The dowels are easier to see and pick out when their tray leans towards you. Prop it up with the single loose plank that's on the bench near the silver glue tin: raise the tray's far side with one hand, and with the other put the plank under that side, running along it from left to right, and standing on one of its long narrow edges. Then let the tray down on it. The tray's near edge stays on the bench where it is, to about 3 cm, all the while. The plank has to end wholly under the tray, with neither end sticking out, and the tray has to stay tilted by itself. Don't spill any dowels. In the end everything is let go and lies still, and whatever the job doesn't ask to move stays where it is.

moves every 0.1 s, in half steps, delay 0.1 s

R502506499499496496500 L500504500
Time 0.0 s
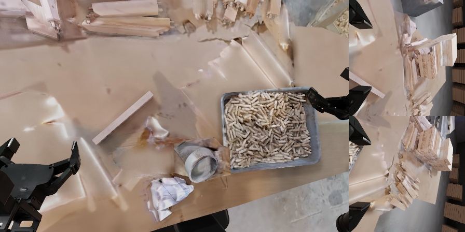C581 R613613284463557573589498546108e629608168 L453618246505560580600500493108e489610138

R504512501497490495500 L501508498500504500500
R511524501492480488488 L502522493502510499495
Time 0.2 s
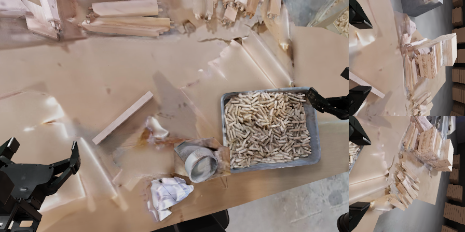C581 R613614284461558572587497549108e632608169 L454618246506560580600501492108e489609137

R519532501489474482488 L504532491501512498495
R523538500488472480482e590462517 L504544484501516496491e485478452
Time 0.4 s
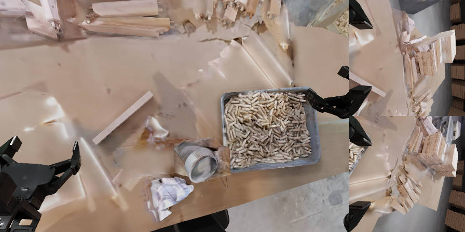C581 R615617284458563566581494558099e638605170 L454621245510559580599500487104e489609134

R523538500488472480488e584458521 L506548484503520497493e473472445
R525540500488472478485 L496556476500518500490
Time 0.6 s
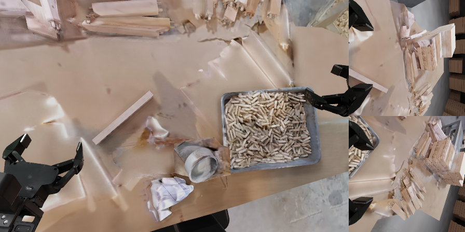C581 R617620284456568559575491566089e647602172 L455624245517557580598500479099e488607130

R521540501488470478490 L501556479499518498493
R519540501488470478485 L504554482501520498490e466476468
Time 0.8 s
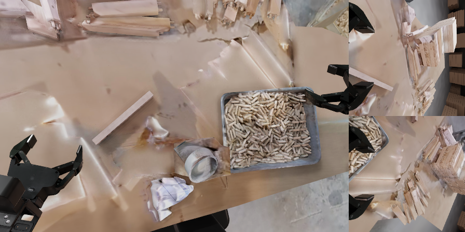C581 R619624284456573552566488574081e654597175 L456630243523557579596499473093e486604127

R521540501488470478489 L505554482504522499493e458474468
R520540499488470478485 L503556479502522499490
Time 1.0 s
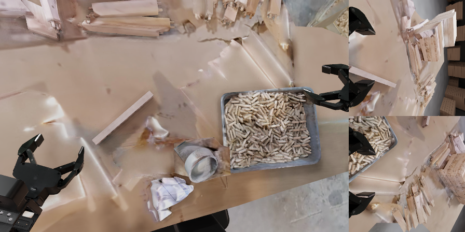C581 R620627284456578544557487581073e659593178 L456634242529555579594500465088e483602124

R520540499488470480490 L507556479499520498493
R521540501488470480485 L506554484501520498490
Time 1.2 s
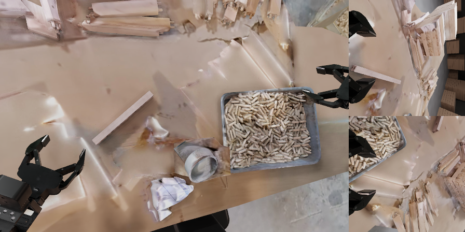C581 R622631284457583536547486587065e664589182 L457639240535554576591500458082e480601123

R521540503488470478489 L508554483503522497494e463488502
R521538503488470478485 L506552484503522497491e460490507
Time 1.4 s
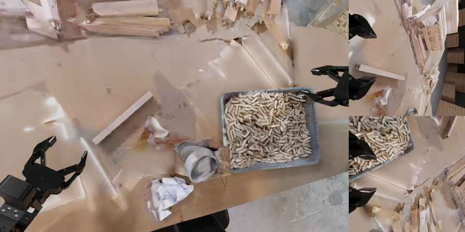C581 R624635284460587528536487592056e667585186 L458644238542552574587500451077e477600123

R519538501488470480490 L505554482501520498493
R519542501488470480486 L507552486501520498490
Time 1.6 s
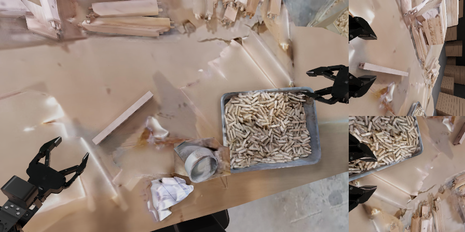C581 R626639284464591520525489596048e670581191 L458650236548551571583500445072e474600124

R519544501488470478490 L505550488501522498493
R517548502488470478486 L505548488503522497490
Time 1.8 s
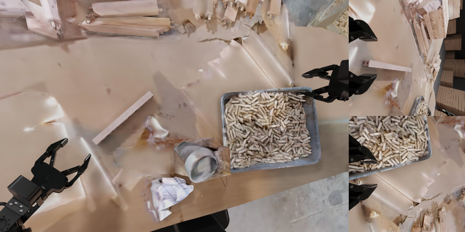C581 R628644284469594512514492599040e671578196 L459654235554550568579499438066e471600127

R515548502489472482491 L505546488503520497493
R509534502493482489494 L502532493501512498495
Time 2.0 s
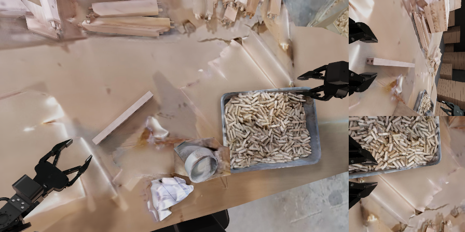C581 R629649283474596505503495600033e672577200 L460659233559549564574500432061e469601130

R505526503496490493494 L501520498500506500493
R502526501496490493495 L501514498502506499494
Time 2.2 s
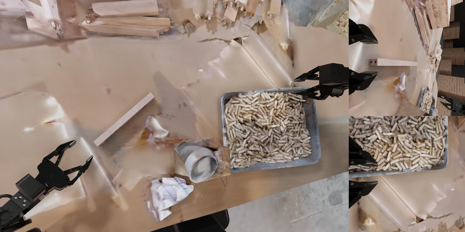C581 R630651284477597503499496600030e671577203 L460661233560549563572500431058e468601132

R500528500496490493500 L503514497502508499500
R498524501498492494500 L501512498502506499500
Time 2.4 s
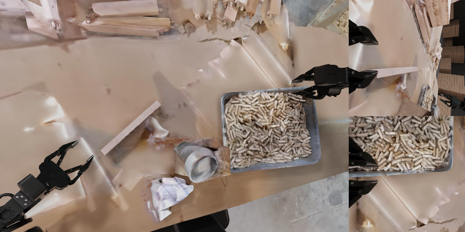C581 R630654284479598501495498600027e670577204 L460663232562548562571500429054e468602133

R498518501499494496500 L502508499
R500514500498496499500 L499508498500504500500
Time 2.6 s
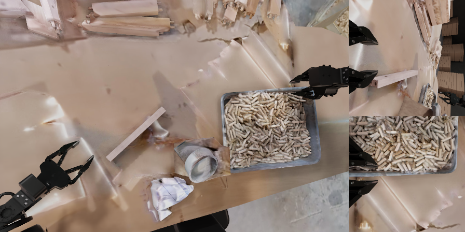C581 R630656284481598500493498600027e670578205 L460664232563548561570500428054e468602134

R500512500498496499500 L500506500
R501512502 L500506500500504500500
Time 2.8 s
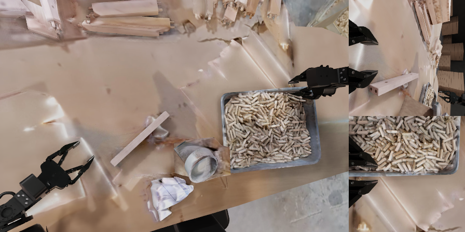C581 R630657284481598499492499600027e669579206 L460664232564548561569500428054e467602135

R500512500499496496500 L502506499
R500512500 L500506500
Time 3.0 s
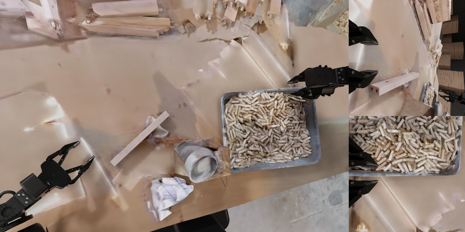C581 R631658284482598499491499600027e669579206 L460665232564547560568500427054e467602135

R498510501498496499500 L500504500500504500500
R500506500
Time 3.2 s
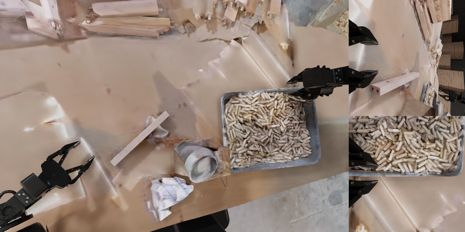C581 R630659284483599498489500599027e668579207 L461666232565547559567500426054e467603136

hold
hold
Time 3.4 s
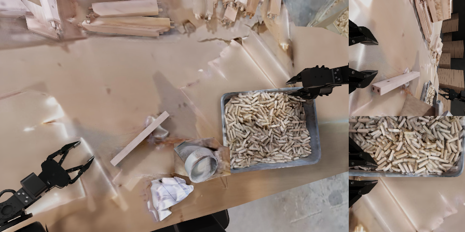C581 R630659284483599498489500599027e668579207 L460666232565548559567500426054e466603136

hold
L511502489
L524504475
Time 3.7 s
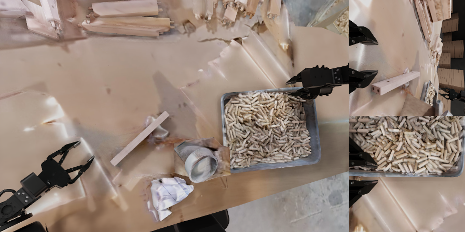C581 R630659284483599498489500599027e668579207 L461665231566547559567500425054e467602135

L540508456500498500500
L548510448
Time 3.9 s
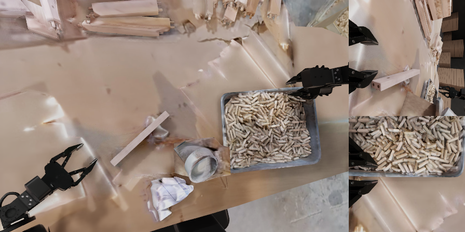C581 R630659284483599498489500599027e668579207 L464666228565547559567501426054e469602132

L543510451
L547510460500498500500
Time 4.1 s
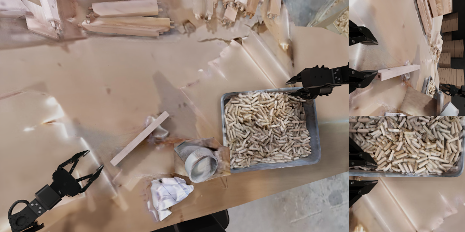C581 R630659284483599498489500599027e668580207 L469667223565547559567500426054e472601128

L557514464
L543510474
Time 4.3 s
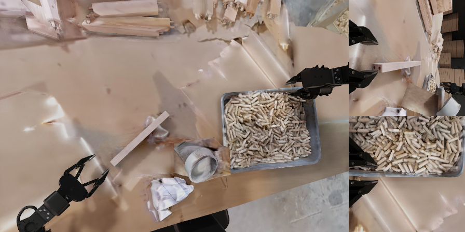C581 R630659284483599498489500599027e668580207 L474668220564548560568501426054e475600124

L534512497
L534514518
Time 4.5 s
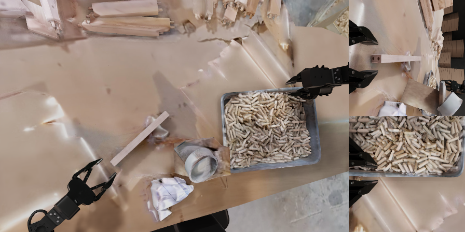C581 R630659284483599498489500599027e668580207 L477669218564548559568501426054e477600123

L540516526501498498494
L533514528501498498494e499506511
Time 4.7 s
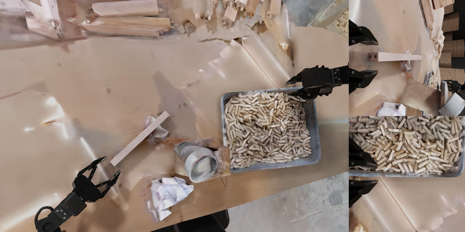C581 R630659284483599498489500599027e668580207 L481671221565547560568501426053e478601124

L522510521500498500495e489500507
L513506511
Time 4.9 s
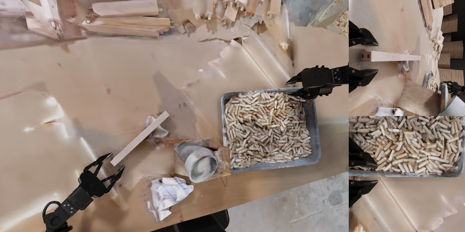C581 R630659284483599498489500599027e668580207 L483672223564547561568501427049e478602125

L507502504500500500460
L503502503500500500460
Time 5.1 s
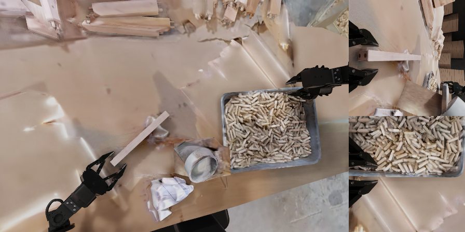C581 R630659284483599498489500599027e668580207 L484672224564547560568501427038e477602125

L501502502500500500463
L500500500500500500480
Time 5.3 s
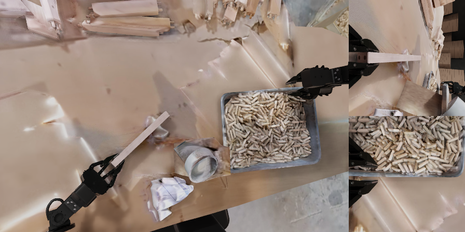C581 R630659284483599498489500599027e668580207 L484672224564547560568501427021e477602125

L500500500500500500480
L500500500500500500480
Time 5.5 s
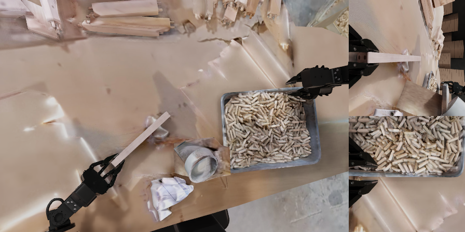C581 R630659284483599498489500599027e668580207 L484672224564547560568501427021e477602125

L500492500
L500484500
R502504499 L510476520500508500490
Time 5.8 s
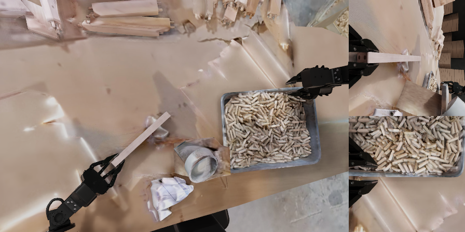C581 R630659284483599498489500599027e668580207 L485671224564547560568501427021e477601125

R504506501 L519472540500518500490
R504508501 L529478563502526499490
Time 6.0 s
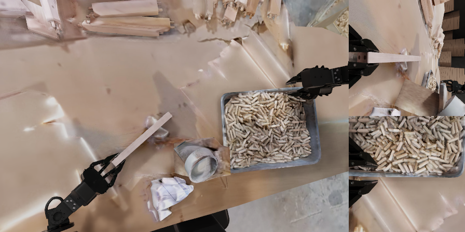C581 R631660284483599497489501599027e668580207 L486669227568548556564499423021e475602128

R505510503 L533490570502530499490
R505508503 L525496553502522499490
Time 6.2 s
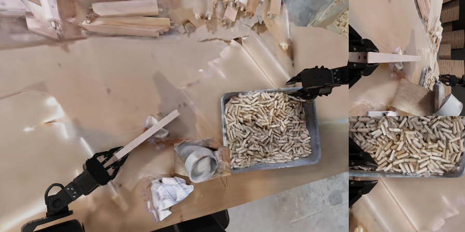C581 R631661284483599497489501599027e668580207 L490668233574547548555499416021e473604134

R507508502 L523496556502522501490
R507510502 L529500561500526500490
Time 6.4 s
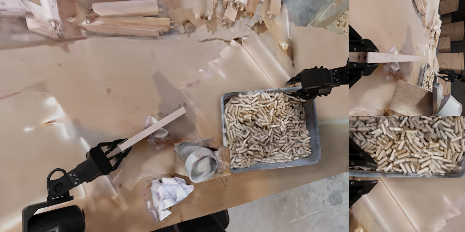C581 R632662284483599497489501599027e667580207 L492669237577548542549499413021e471606141

R504510501 L523496556502522499490
R504508501 L521496556502522499490
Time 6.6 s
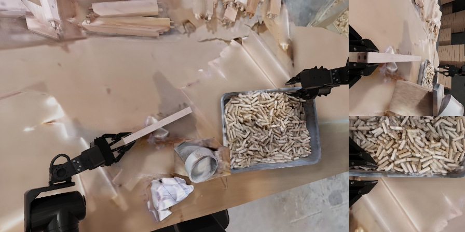C581 R632663284483599497489501599027e667580207 L495668243580547536541500409021e469607149

R505508503 L527500561500526500490
R505506503 L524494558502520501490
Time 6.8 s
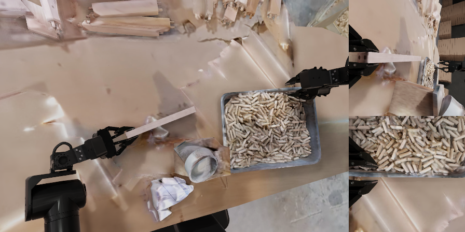C581 R633664284483599497489501599027e667581207 L497669248583548528532499405021e469608157

R502504501 L525494553504520499490
R502504501 L525500545502520499490
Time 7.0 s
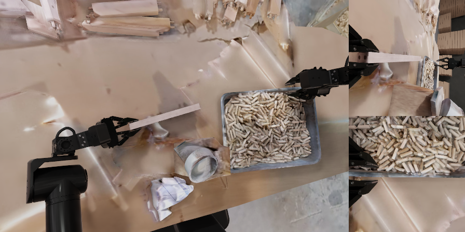C581 R633664284483599497489501599027e667581207 L499669252585548522525500403021e468608165

R502504501 L524496550502518499490
R502504501 L519496538500514500490
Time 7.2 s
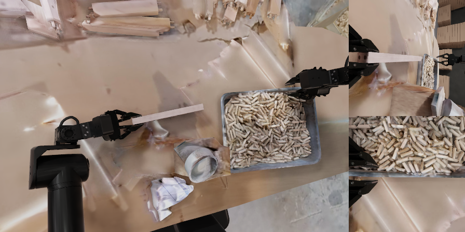C581 R634664284483599497489501599027e667581207 L501669256586548517519500402021e469607173

L515498531500512500490
L513496525501510498490
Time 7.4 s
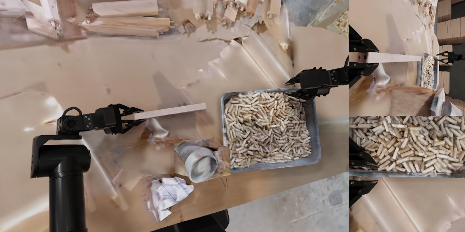C581 R634665284483599497489501599027e667581208 L502669259587548513515500401021e470607179

L512496522501508498490
L512498520
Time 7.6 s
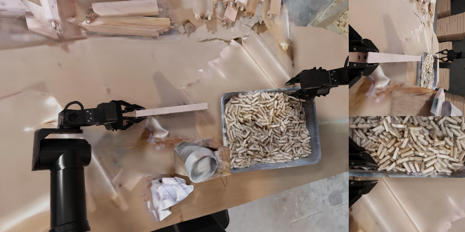C581 R634665284483599497489501599027e667581208 L503669261588547510512500401021e470606183

L509498516500504500490
L508498512500504500490
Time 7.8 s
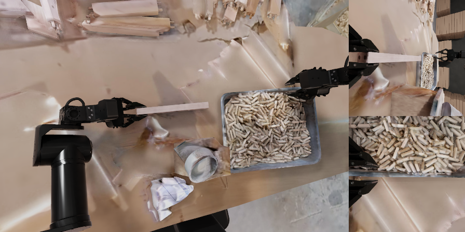C581 R634665284483599498489501599027e667581208 L504669262588547509511500401021e471605186

L508496512500506500490
L509498512
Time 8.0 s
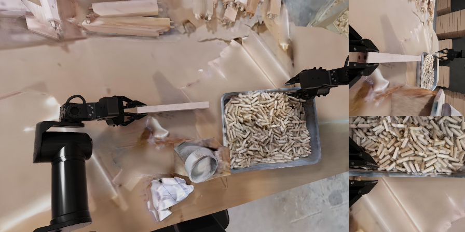C581 R634665284483599498489501599027e667581208 L504669263588548507509499400021e471604189

L510496514502504499490
L506498509e494490516
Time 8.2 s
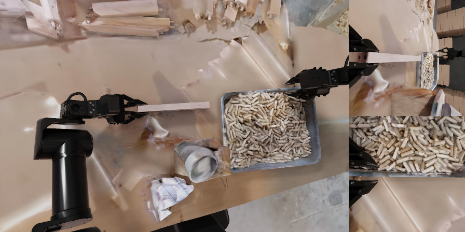C581 R634665284483599498489501599027e667581208 L505669264588548506507500400021e471603191

L505498505e492494508
hold
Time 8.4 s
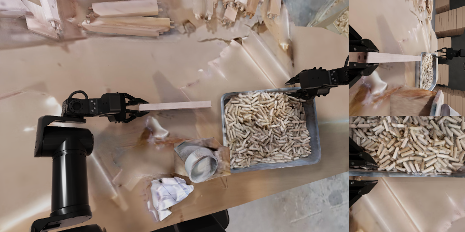C581 R634665284483599498489501599027e667581208 L505669265588548506507500400021e471603192

hold
L501498504
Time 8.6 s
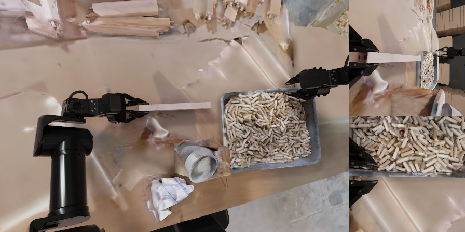C581 R634665284483599498489501599027e667581208 L505669264588548506506500400021e470602192

L501498504
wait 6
Le474486503
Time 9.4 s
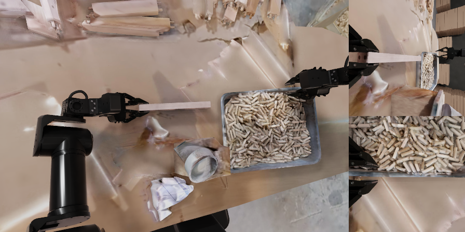C581 R634665284483599498489501599027e667581208 L505669265588548506507500400021e470602192

Le451470511
L494510487497506505490e444458521
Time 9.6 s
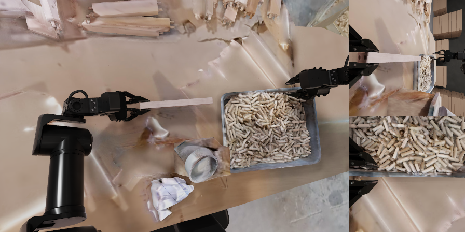C581 R634665284483599498489501599027e667581208 L506667267589545510510501401021e466600193

L497514482495508505490e457456532
L496514485496508507490e469456539
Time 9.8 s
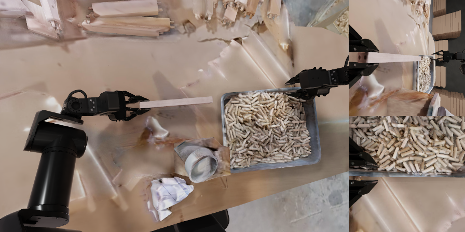C581 R634665284483599498489501599027e667581208 L506667267589544509510501400021e462596196

L494514485498506509490e478458541
L494512485498506507490
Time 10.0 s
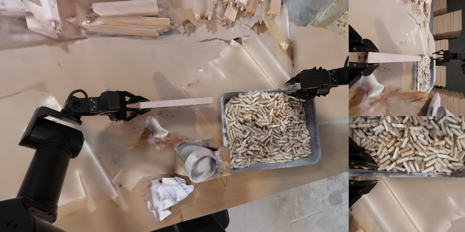C581 R634665284483599498489501599027e667581208 L506667267589545509510501400021e460592199

L491512484498506507490
L495504495
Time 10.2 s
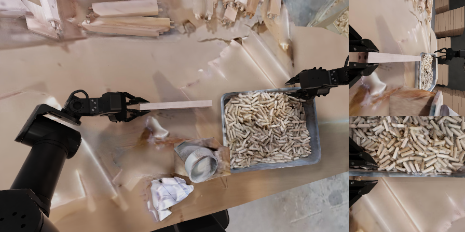C581 R634665284483599498489501599027e667581208 L506669265588547506507500400021e459591201

hold
hold
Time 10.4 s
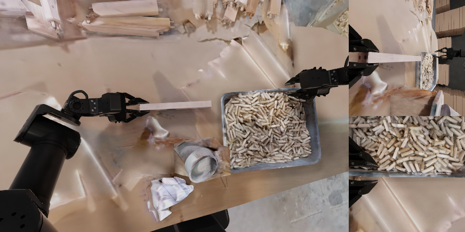C581 R634665284483599498489501599027e667581208 L505669265588547507507500400021e459591201

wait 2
R500506500
R502510499
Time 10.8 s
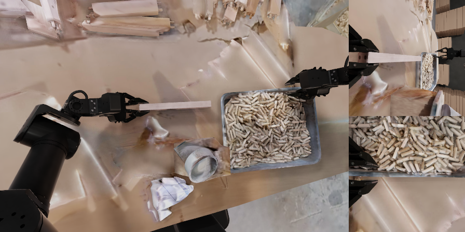C581 R634665284483599498489500599027e667581208 L505669265588547506507500400021e459591201

R502516499
R502518499
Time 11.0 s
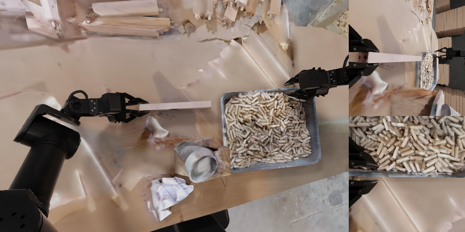C581 R634666284483599498489500599027e666582208 L505669265588547506507500400021e459591201

R500518500
R500518500
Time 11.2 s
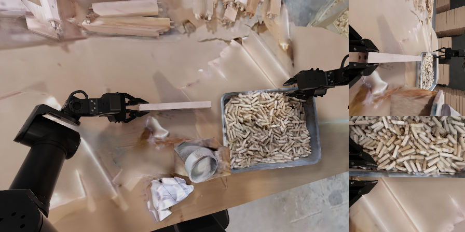C581 R634668284483599498489500599027e666582208 L505669265588547506507500400021e459591201

R500514500
R502510499
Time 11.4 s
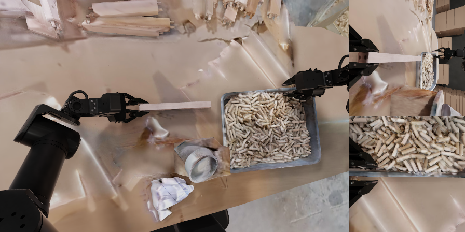C581 R634670284483599498489501599027e665583208 L505669265588547506507500400021e459591201

R502504499502500499473
R500500500502500499473
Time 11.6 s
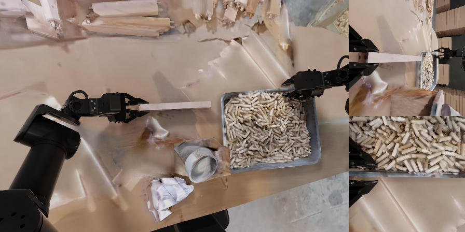C581 R634670284483599498489500599017e665583208 L505669265588547506507500400021e459591201

R500500500500500500483
R501498502500500500486
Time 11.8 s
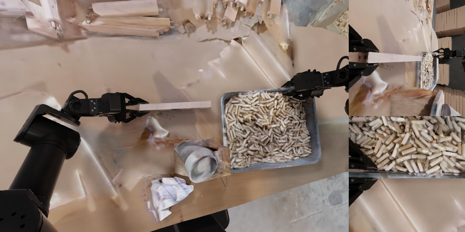C581 R634671284483599498489500599015e665583208 L505669265588547506507500400021e459591201

R501498502500500500486
R501498502502500499486
R501496502
R499492502504500501490
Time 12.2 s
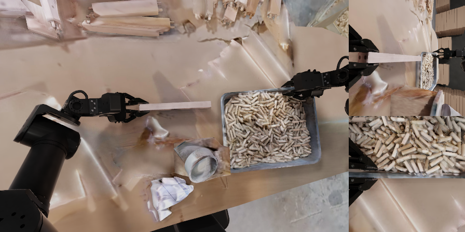C581 R634671284483599498489500599015e665583208 L505669265588547506507500400021e459591201

R499484502507500502490
R499478502509500502490
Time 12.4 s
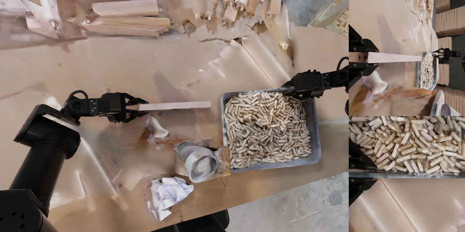C581 R634670284483599500489498599015e666583207 L505669265588547506507500400021e459591201

R499476502509500502490
R499474502509498502490
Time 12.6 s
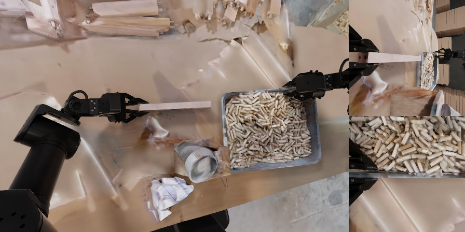C581 R634668284483598503489496599015e667581205 L505669265588547506507500400021e459591201

R499472502509498502490
R499472502510500499490
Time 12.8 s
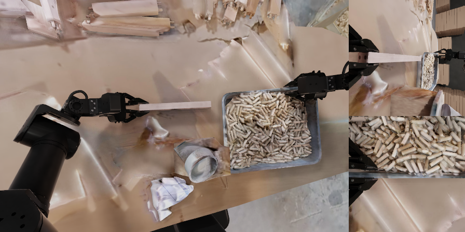C581 R634666284482598505489493599015e669580204 L505669265588547506507500400021e459590201

R499474502510500499490
R498474501511500501490
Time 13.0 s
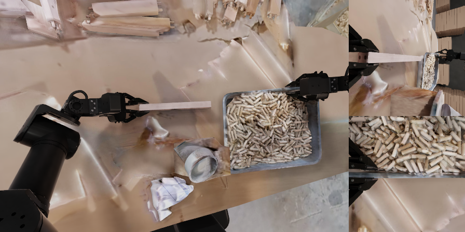C581 R634664283482598508489490599015e670579202 L505669265588547506507500400021e459590201

R500474500509500502490
R500474500509498502490
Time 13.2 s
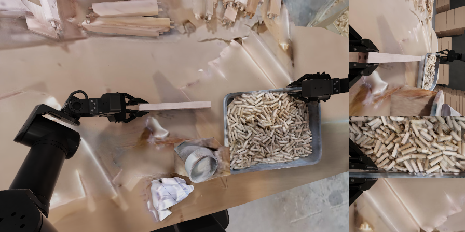C581 R634662283482598511489487599015e671577201 L505669265588547506507500400021e459590201

R500474500511498501490
R499474498511500501490
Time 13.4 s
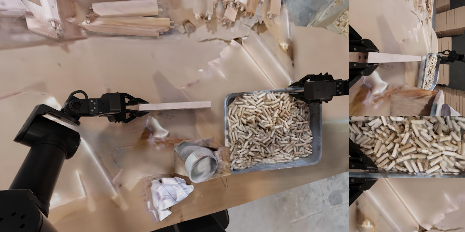C581 R634661283481597514489484598015e673576199 L505669265588547506507500400021e459590201

R499474498510500499490
R499474498508500500490
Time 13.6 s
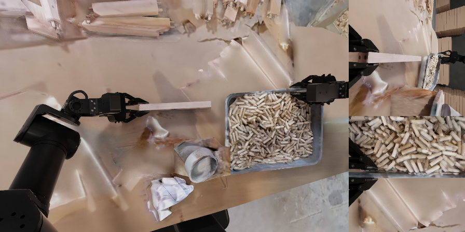C581 R634659282481597517490481598015e674574197 L505669265588547506507500400021e459590201

R499476498509498502490
R499476498511498501490
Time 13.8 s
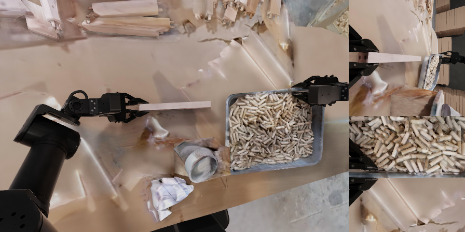C581 R634657282481596519490478597015e675573195 L505669265588547506507500400021e459590201

R501476496510498499490
R501474496510500499490
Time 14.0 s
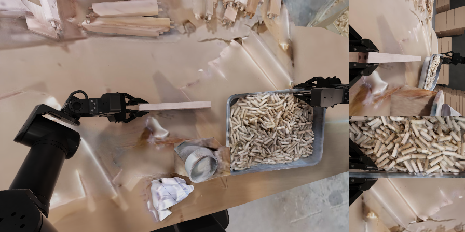C581 R634655281481596522490475596015e676572193 L505669265588547506507500400021e459590201

R499478498508500500490
R499484498
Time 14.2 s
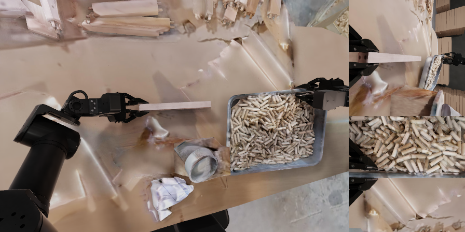C581 R634653280481595525490473596015e676571191 L505669265588547506507500400021e459590201

R500490500
R499492502
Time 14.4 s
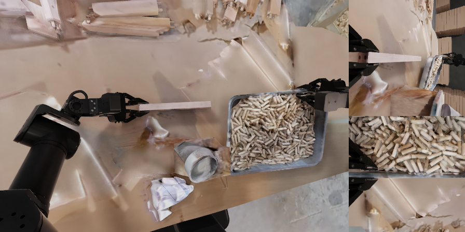C581 R634653280481595525490472596015e676571191 L505669265588547506507500400021e459590201

R499494504
R497494505
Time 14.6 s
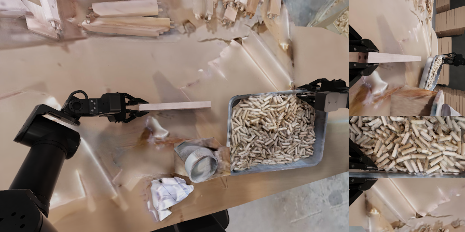C581 R634653280481595525490472596015e676571191 L505669265588547506507500400021e459590201

R497494505
R499494504
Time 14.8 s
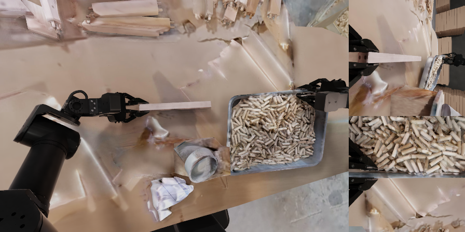C581 R634653280481595525490472596015e676571191 L505669265588547506507500400021e459590201

R499494504
R497494505
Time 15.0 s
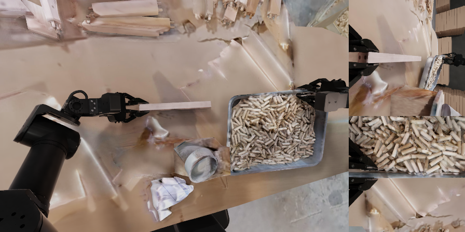C581 R634653280481595525490472596015e676571191 L505669265588547506507500400021e459590201

R497494505
R499494504
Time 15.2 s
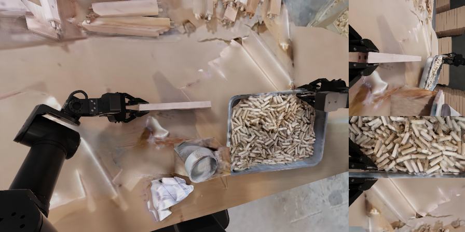C581 R634653280481595525490472596015e676571191 L505669265588547506507500400021e459590201

R499494504
R499494504
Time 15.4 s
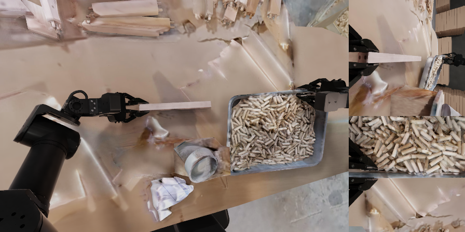C581 R634653280481595525490472596015e676571191 L505669265588547506507500400021e459590201

R499494504
R499494502 L517502502
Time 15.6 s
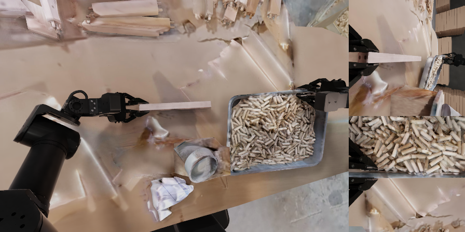C581 R634653280481595525490472596015e676571191 L505669265588547506507500400021e459590201

R499492502 L534506503
R499494502 L559506503
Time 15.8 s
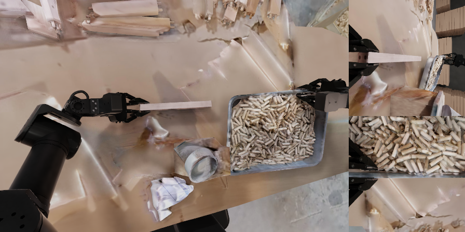C581 R634653280481595525490472596015e676571190 L508669265588548507507500400021e459590201

R499494502502498501490 L574506505
R499494502 L580502505
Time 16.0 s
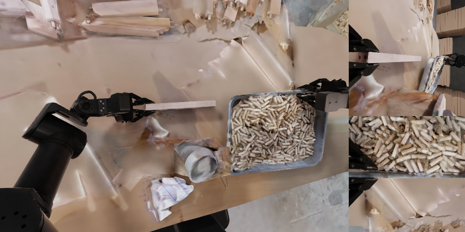C581 R634652280481595525489472595015e677570190 L514670266588548507508500400021e460591201

R499494504 L578502506
R499496504 L578500506
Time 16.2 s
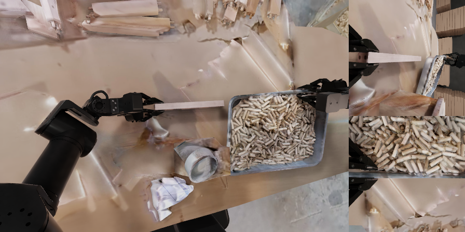C581 R634652280480595526489472595015e677570190 L521671266588548507508500400021e461591202

R499496504 L580498505
R499496504 L552496502
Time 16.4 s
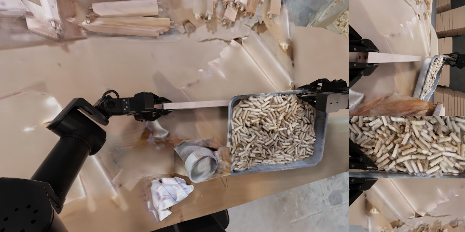C581 R634652280480595526489472595015e677570190 L529671267588548507508500400021e462591203

R499496502 L552496502
R499496502 L562500506
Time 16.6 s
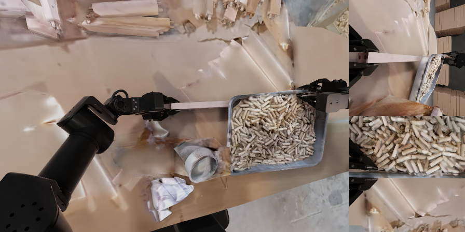C581 R634652280480595526489472595015e677570190 L532671267587548507508500400021e464591204

R499496502 L584496504
R499496502 L554496502
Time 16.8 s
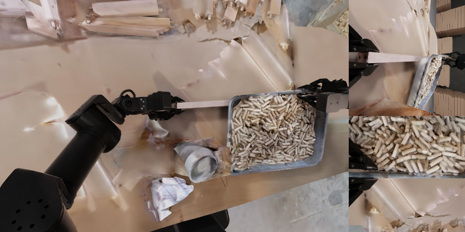C581 R634652280480595526489472595015e677570190 L540671268588548507508500400021e466591205

R499496504 L551498503
L560500507
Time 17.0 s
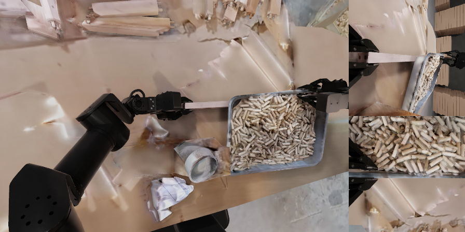C581 R634652280480595526489472595015e677570190 L544672268588548507508500400021e468592206

L582496505
L552496502
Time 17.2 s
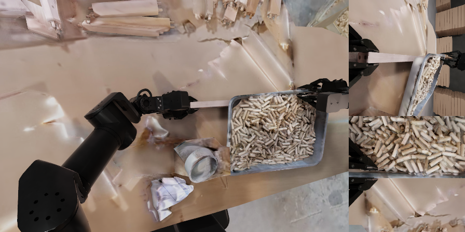C581 R634652280480595526489472595015e677570190 L552671268588548507507500400021e471592207

L551498503
L561500504
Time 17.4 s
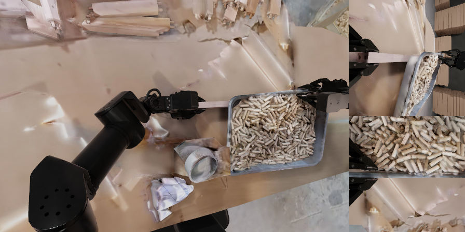C581 R634652280480594526489472595015e677570190 L555672269588548507508500400021e474593209

L580496503
L578498504
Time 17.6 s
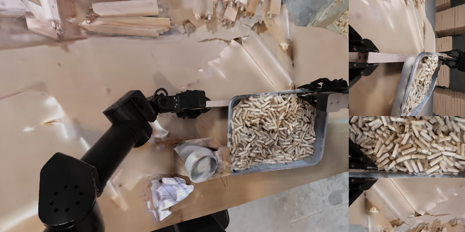C581 R634652280480594526489471595015e677570190 L563671269588547506507500400021e477593210

L576504504
L550502501
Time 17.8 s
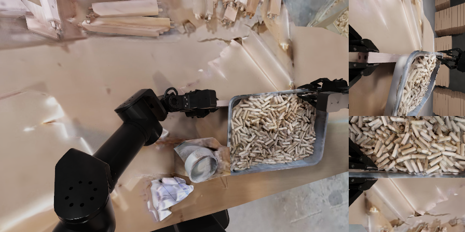C581 R634651280480594526489471595015e677570190 L570671270588548506507500400021e482594211

L544502501
L547506504
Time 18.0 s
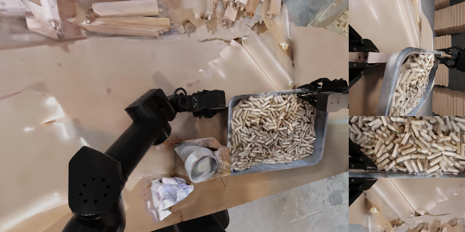C581 R634651280480594526489471595015e677570190 L573672270588548506507500400021e486594211

L552502500
L535504501
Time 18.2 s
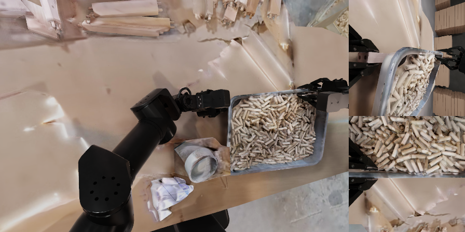C581 R634651280480594526489471595015e677570190 L579672270588547506507500400021e490595212

L515506502
L512504499
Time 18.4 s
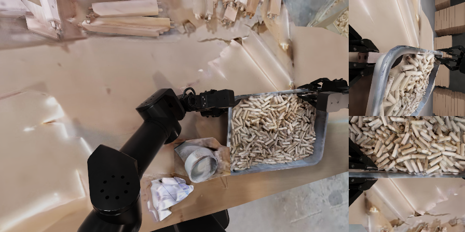C581 R634651280480594526489471595015e677570190 L580673271588548507507500400021e493595212

L508502498
L506502498
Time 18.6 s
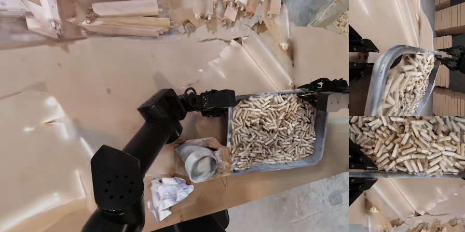C581 R634651280480594526489471595015e677570190 L581673271588547507507500400021e494595212

L506500498500502500519
L506500498500502500519
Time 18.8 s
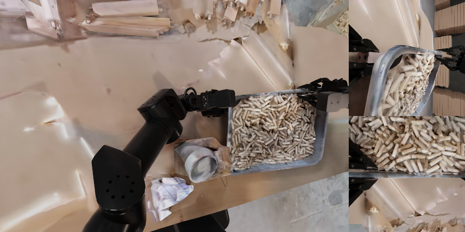C581 R634651280480594526489471595015e677570190 L581673271588547506507500400022e494595212

L489498497500500500517
L472498495500500500505
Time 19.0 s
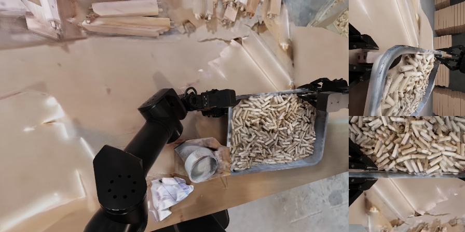C581 R634651280480594526489471595015e677570190 L581672270588547506506500400038e493595212

L445492496
L434484495
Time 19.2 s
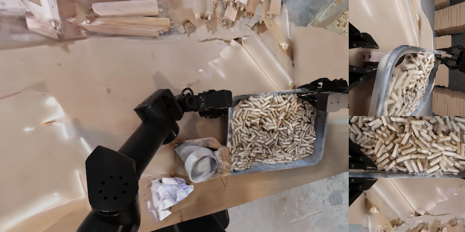C581 R634651280480594526489471595015e677570190 L576672270588547506506500400038e487595211

L435482497
R500504500 L445470496
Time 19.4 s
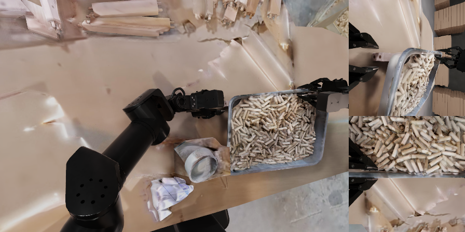C581 R634651280480594526489471595015e677570190 L568670269588547506507500400038e480593211

R500506500 L454460498e430484488
R500506500 L461458500e441484487
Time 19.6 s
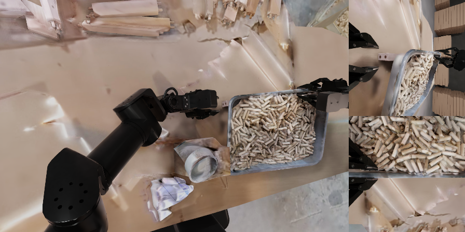C581 R634652280480594526489471595015e677570190 L563667269588548506506500400038e473592210

R500506500498500499490 L471464500
L485480498
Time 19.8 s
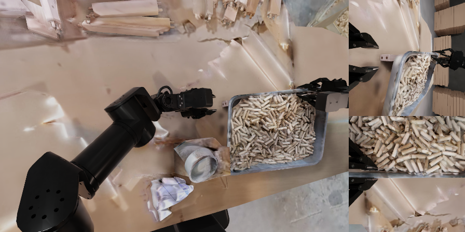C581 R634652281480595526489471595015e676570191 L560663269588547506507500400038e469590209

R499508502496500499490 L487484499
R499510502494500500490 L487484497
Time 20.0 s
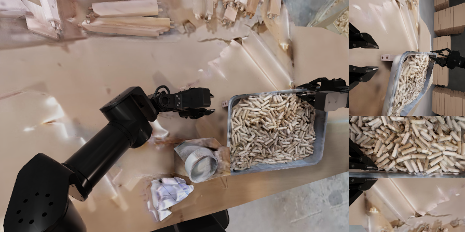C581 R634653281481595525489472595015e676571192 L559661269588547506506500400038e466589208

R499510502494500500490 L484484500
R499508502 L488486501
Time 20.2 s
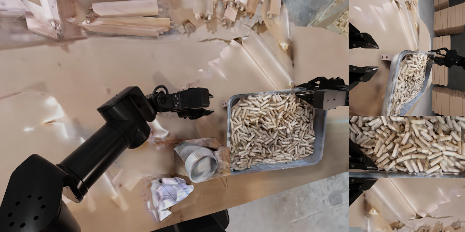C581 R634654281481595523489474596015e676571193 L557660269588547506507500400038e464588208

R498506501 L494492500
R498506501496500501490
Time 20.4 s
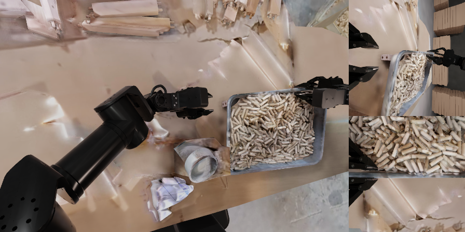C581 R634655282481596523489475596015e676571194 L556659269588547506507501400038e463588208

R499510502494500502490
R499510502494500502490
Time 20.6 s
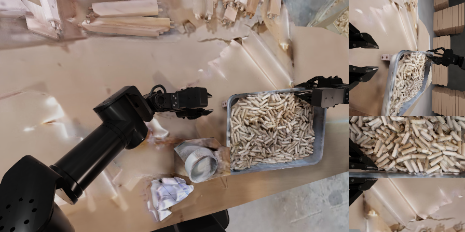C581 R634655282481596521489476597015e675572195 L556659268588547506506501400038e463588208

R496508501
R494508500494500502490
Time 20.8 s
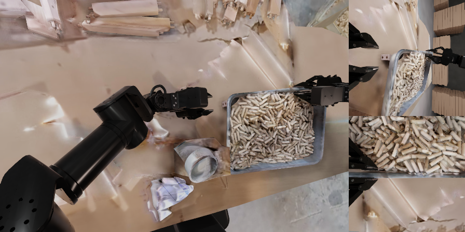C581 R634656282481596520489478597015e675572196 L556659268588547506506500400038e463588208

R494510502494500500490
R494506500
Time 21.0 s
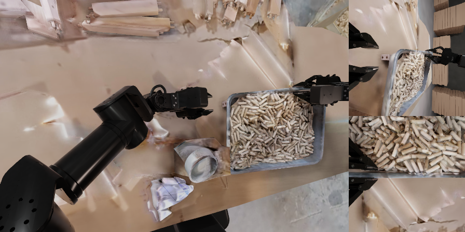C581 R634657283482597518489479597015e675573197 L556659268588547506507500400038e463588208

R495502497
R497502497
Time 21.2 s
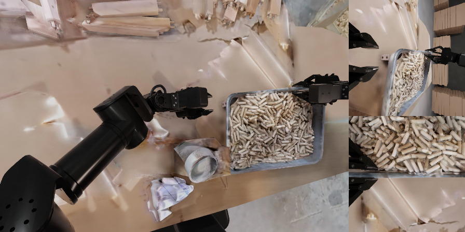C581 R634657283482597518489480597015e674573197 L556659268588547506507500400038e463588208

R497502497
R497502497
R497502497
R497502497
R497500497
R497502497
R498504499
R496506499496500501490
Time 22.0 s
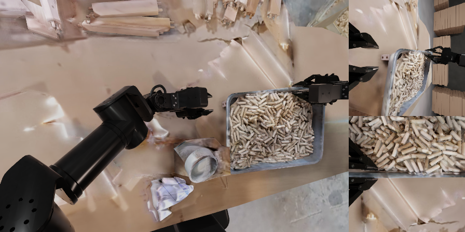C581 R634657283482597518489480597015e674574197 L556659268588547506507500400038e463588208

R496506499
R498504499499500502515
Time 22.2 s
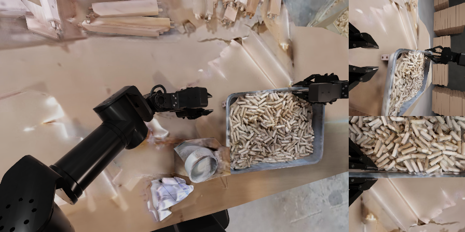C581 R634658283482597517489481598015e674574198 L556659268588547506507500400038e463588208

R497504497499500502515
R497504495498500501513
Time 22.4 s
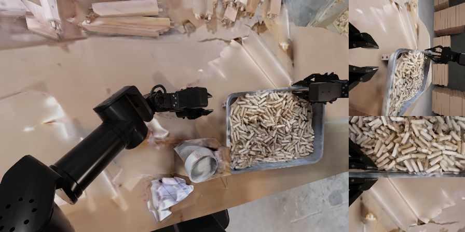C581 R634657284482597518489480597024e674574198 L556659268588547506507500400038e463588208

R497506490
R497508488
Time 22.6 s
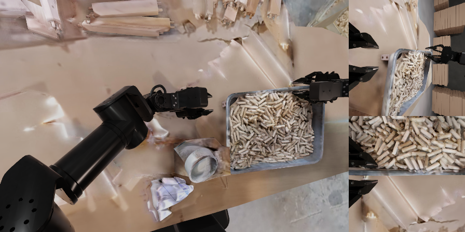C581 R634657284482597518489480597028e674574198 L556659268588547506507500400038e463588208

R497508488
R497508488
R499498488
R500490485
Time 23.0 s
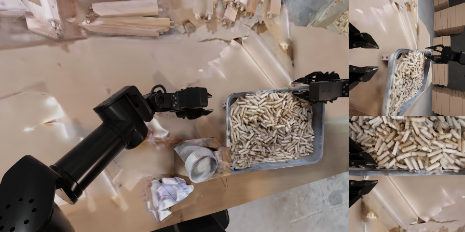C581 R634657284482597518489480597028e674573198 L556659268588547506507500400038e463588208

R506466484
R509448479
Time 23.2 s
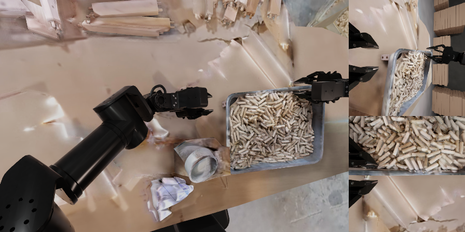C581 R635653283481597517489480597028e675571197 L556659268588547506507500400038e463588208

R513438478
R512440476
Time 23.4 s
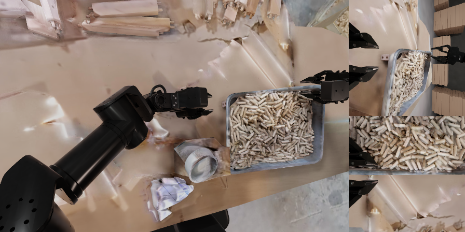C581 R636646282482597518489480597028e677568196 L556659268588547506507500400038e463588208

R509460481
R506476484
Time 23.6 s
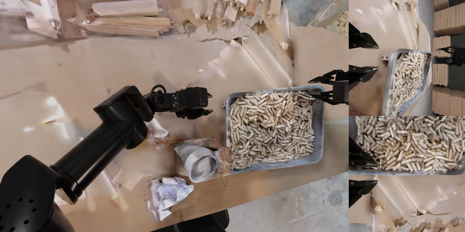C581 R637641282482597518489480597028e678566194 L556659268588547506507500400038e463588208

R502494485
R499502488
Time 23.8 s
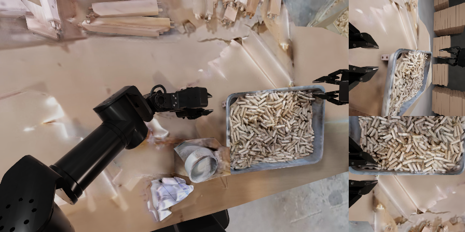C581 R638639281482597518489480597028e679565193 L556659268588547506507500400038e463588208

R497506488
R495506491
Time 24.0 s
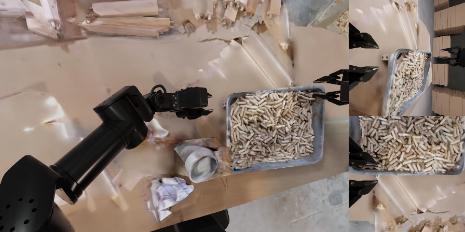C581 R638639281482597518489480597028e679565193 L556659268588547506507500400038e463588208

R497508490
R497508488
R497508488
R497508490
R497506490
R497508490
R497508490
R497508490
R497508490
R497508490
R498504492
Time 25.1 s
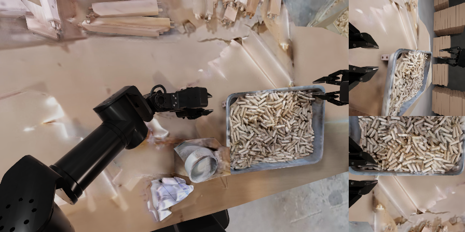C581 R637640280482597517489481597028e679565193 L556659268588547506507500400038e463588208

R500502494
R501502496
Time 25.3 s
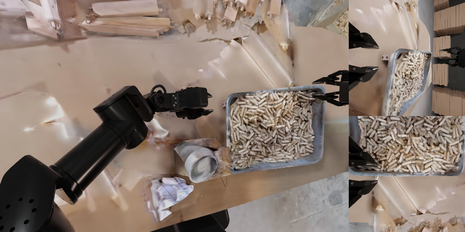C581 R637640280482597516489481598028e679565193 L556659268588547506507500400038e463588208

hold
hold
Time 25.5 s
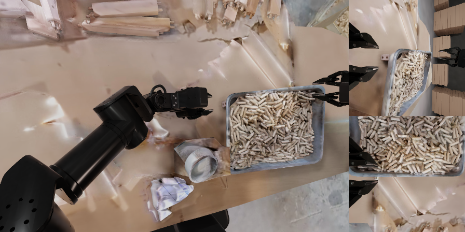C581 R638640280482597516489481598028e679565193 L556659268588547506507500400038e463588208

hold
hold
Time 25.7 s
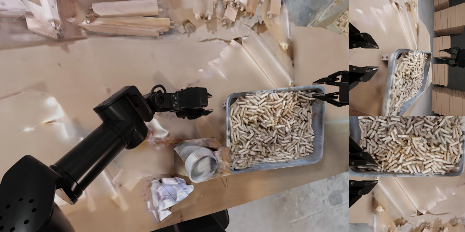C581 R638640280482597516489481598028e679565193 L556659268588547506507500400038e463588208

hold
hold
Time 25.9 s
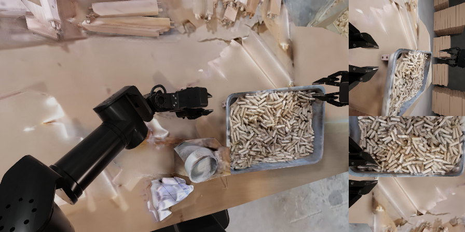C581 R638640280482597516489481598028e679565192 L556659268588547506507500400038e463588208

hold
hold
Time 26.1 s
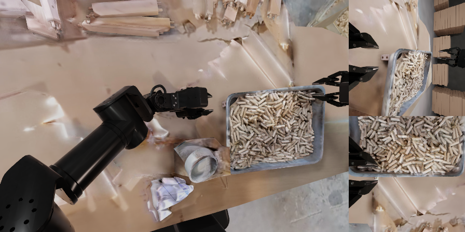C581 R638640280482597516489482598028e679565192 L556659268588547506507500400038e463588208

hold
hold
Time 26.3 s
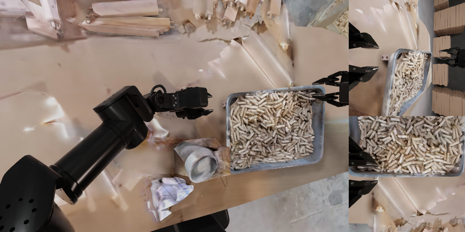C581 R638640280482597516489482598028e679565192 L556659268588547506507500400038e463588208

hold
hold
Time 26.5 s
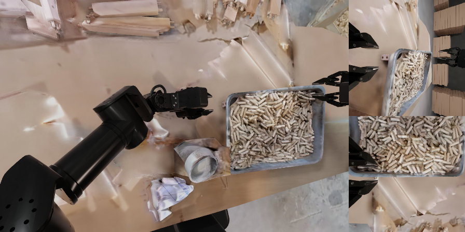C581 R638640280482597516489482598028e679565192 L556659268588547506507500400038e463588208

done
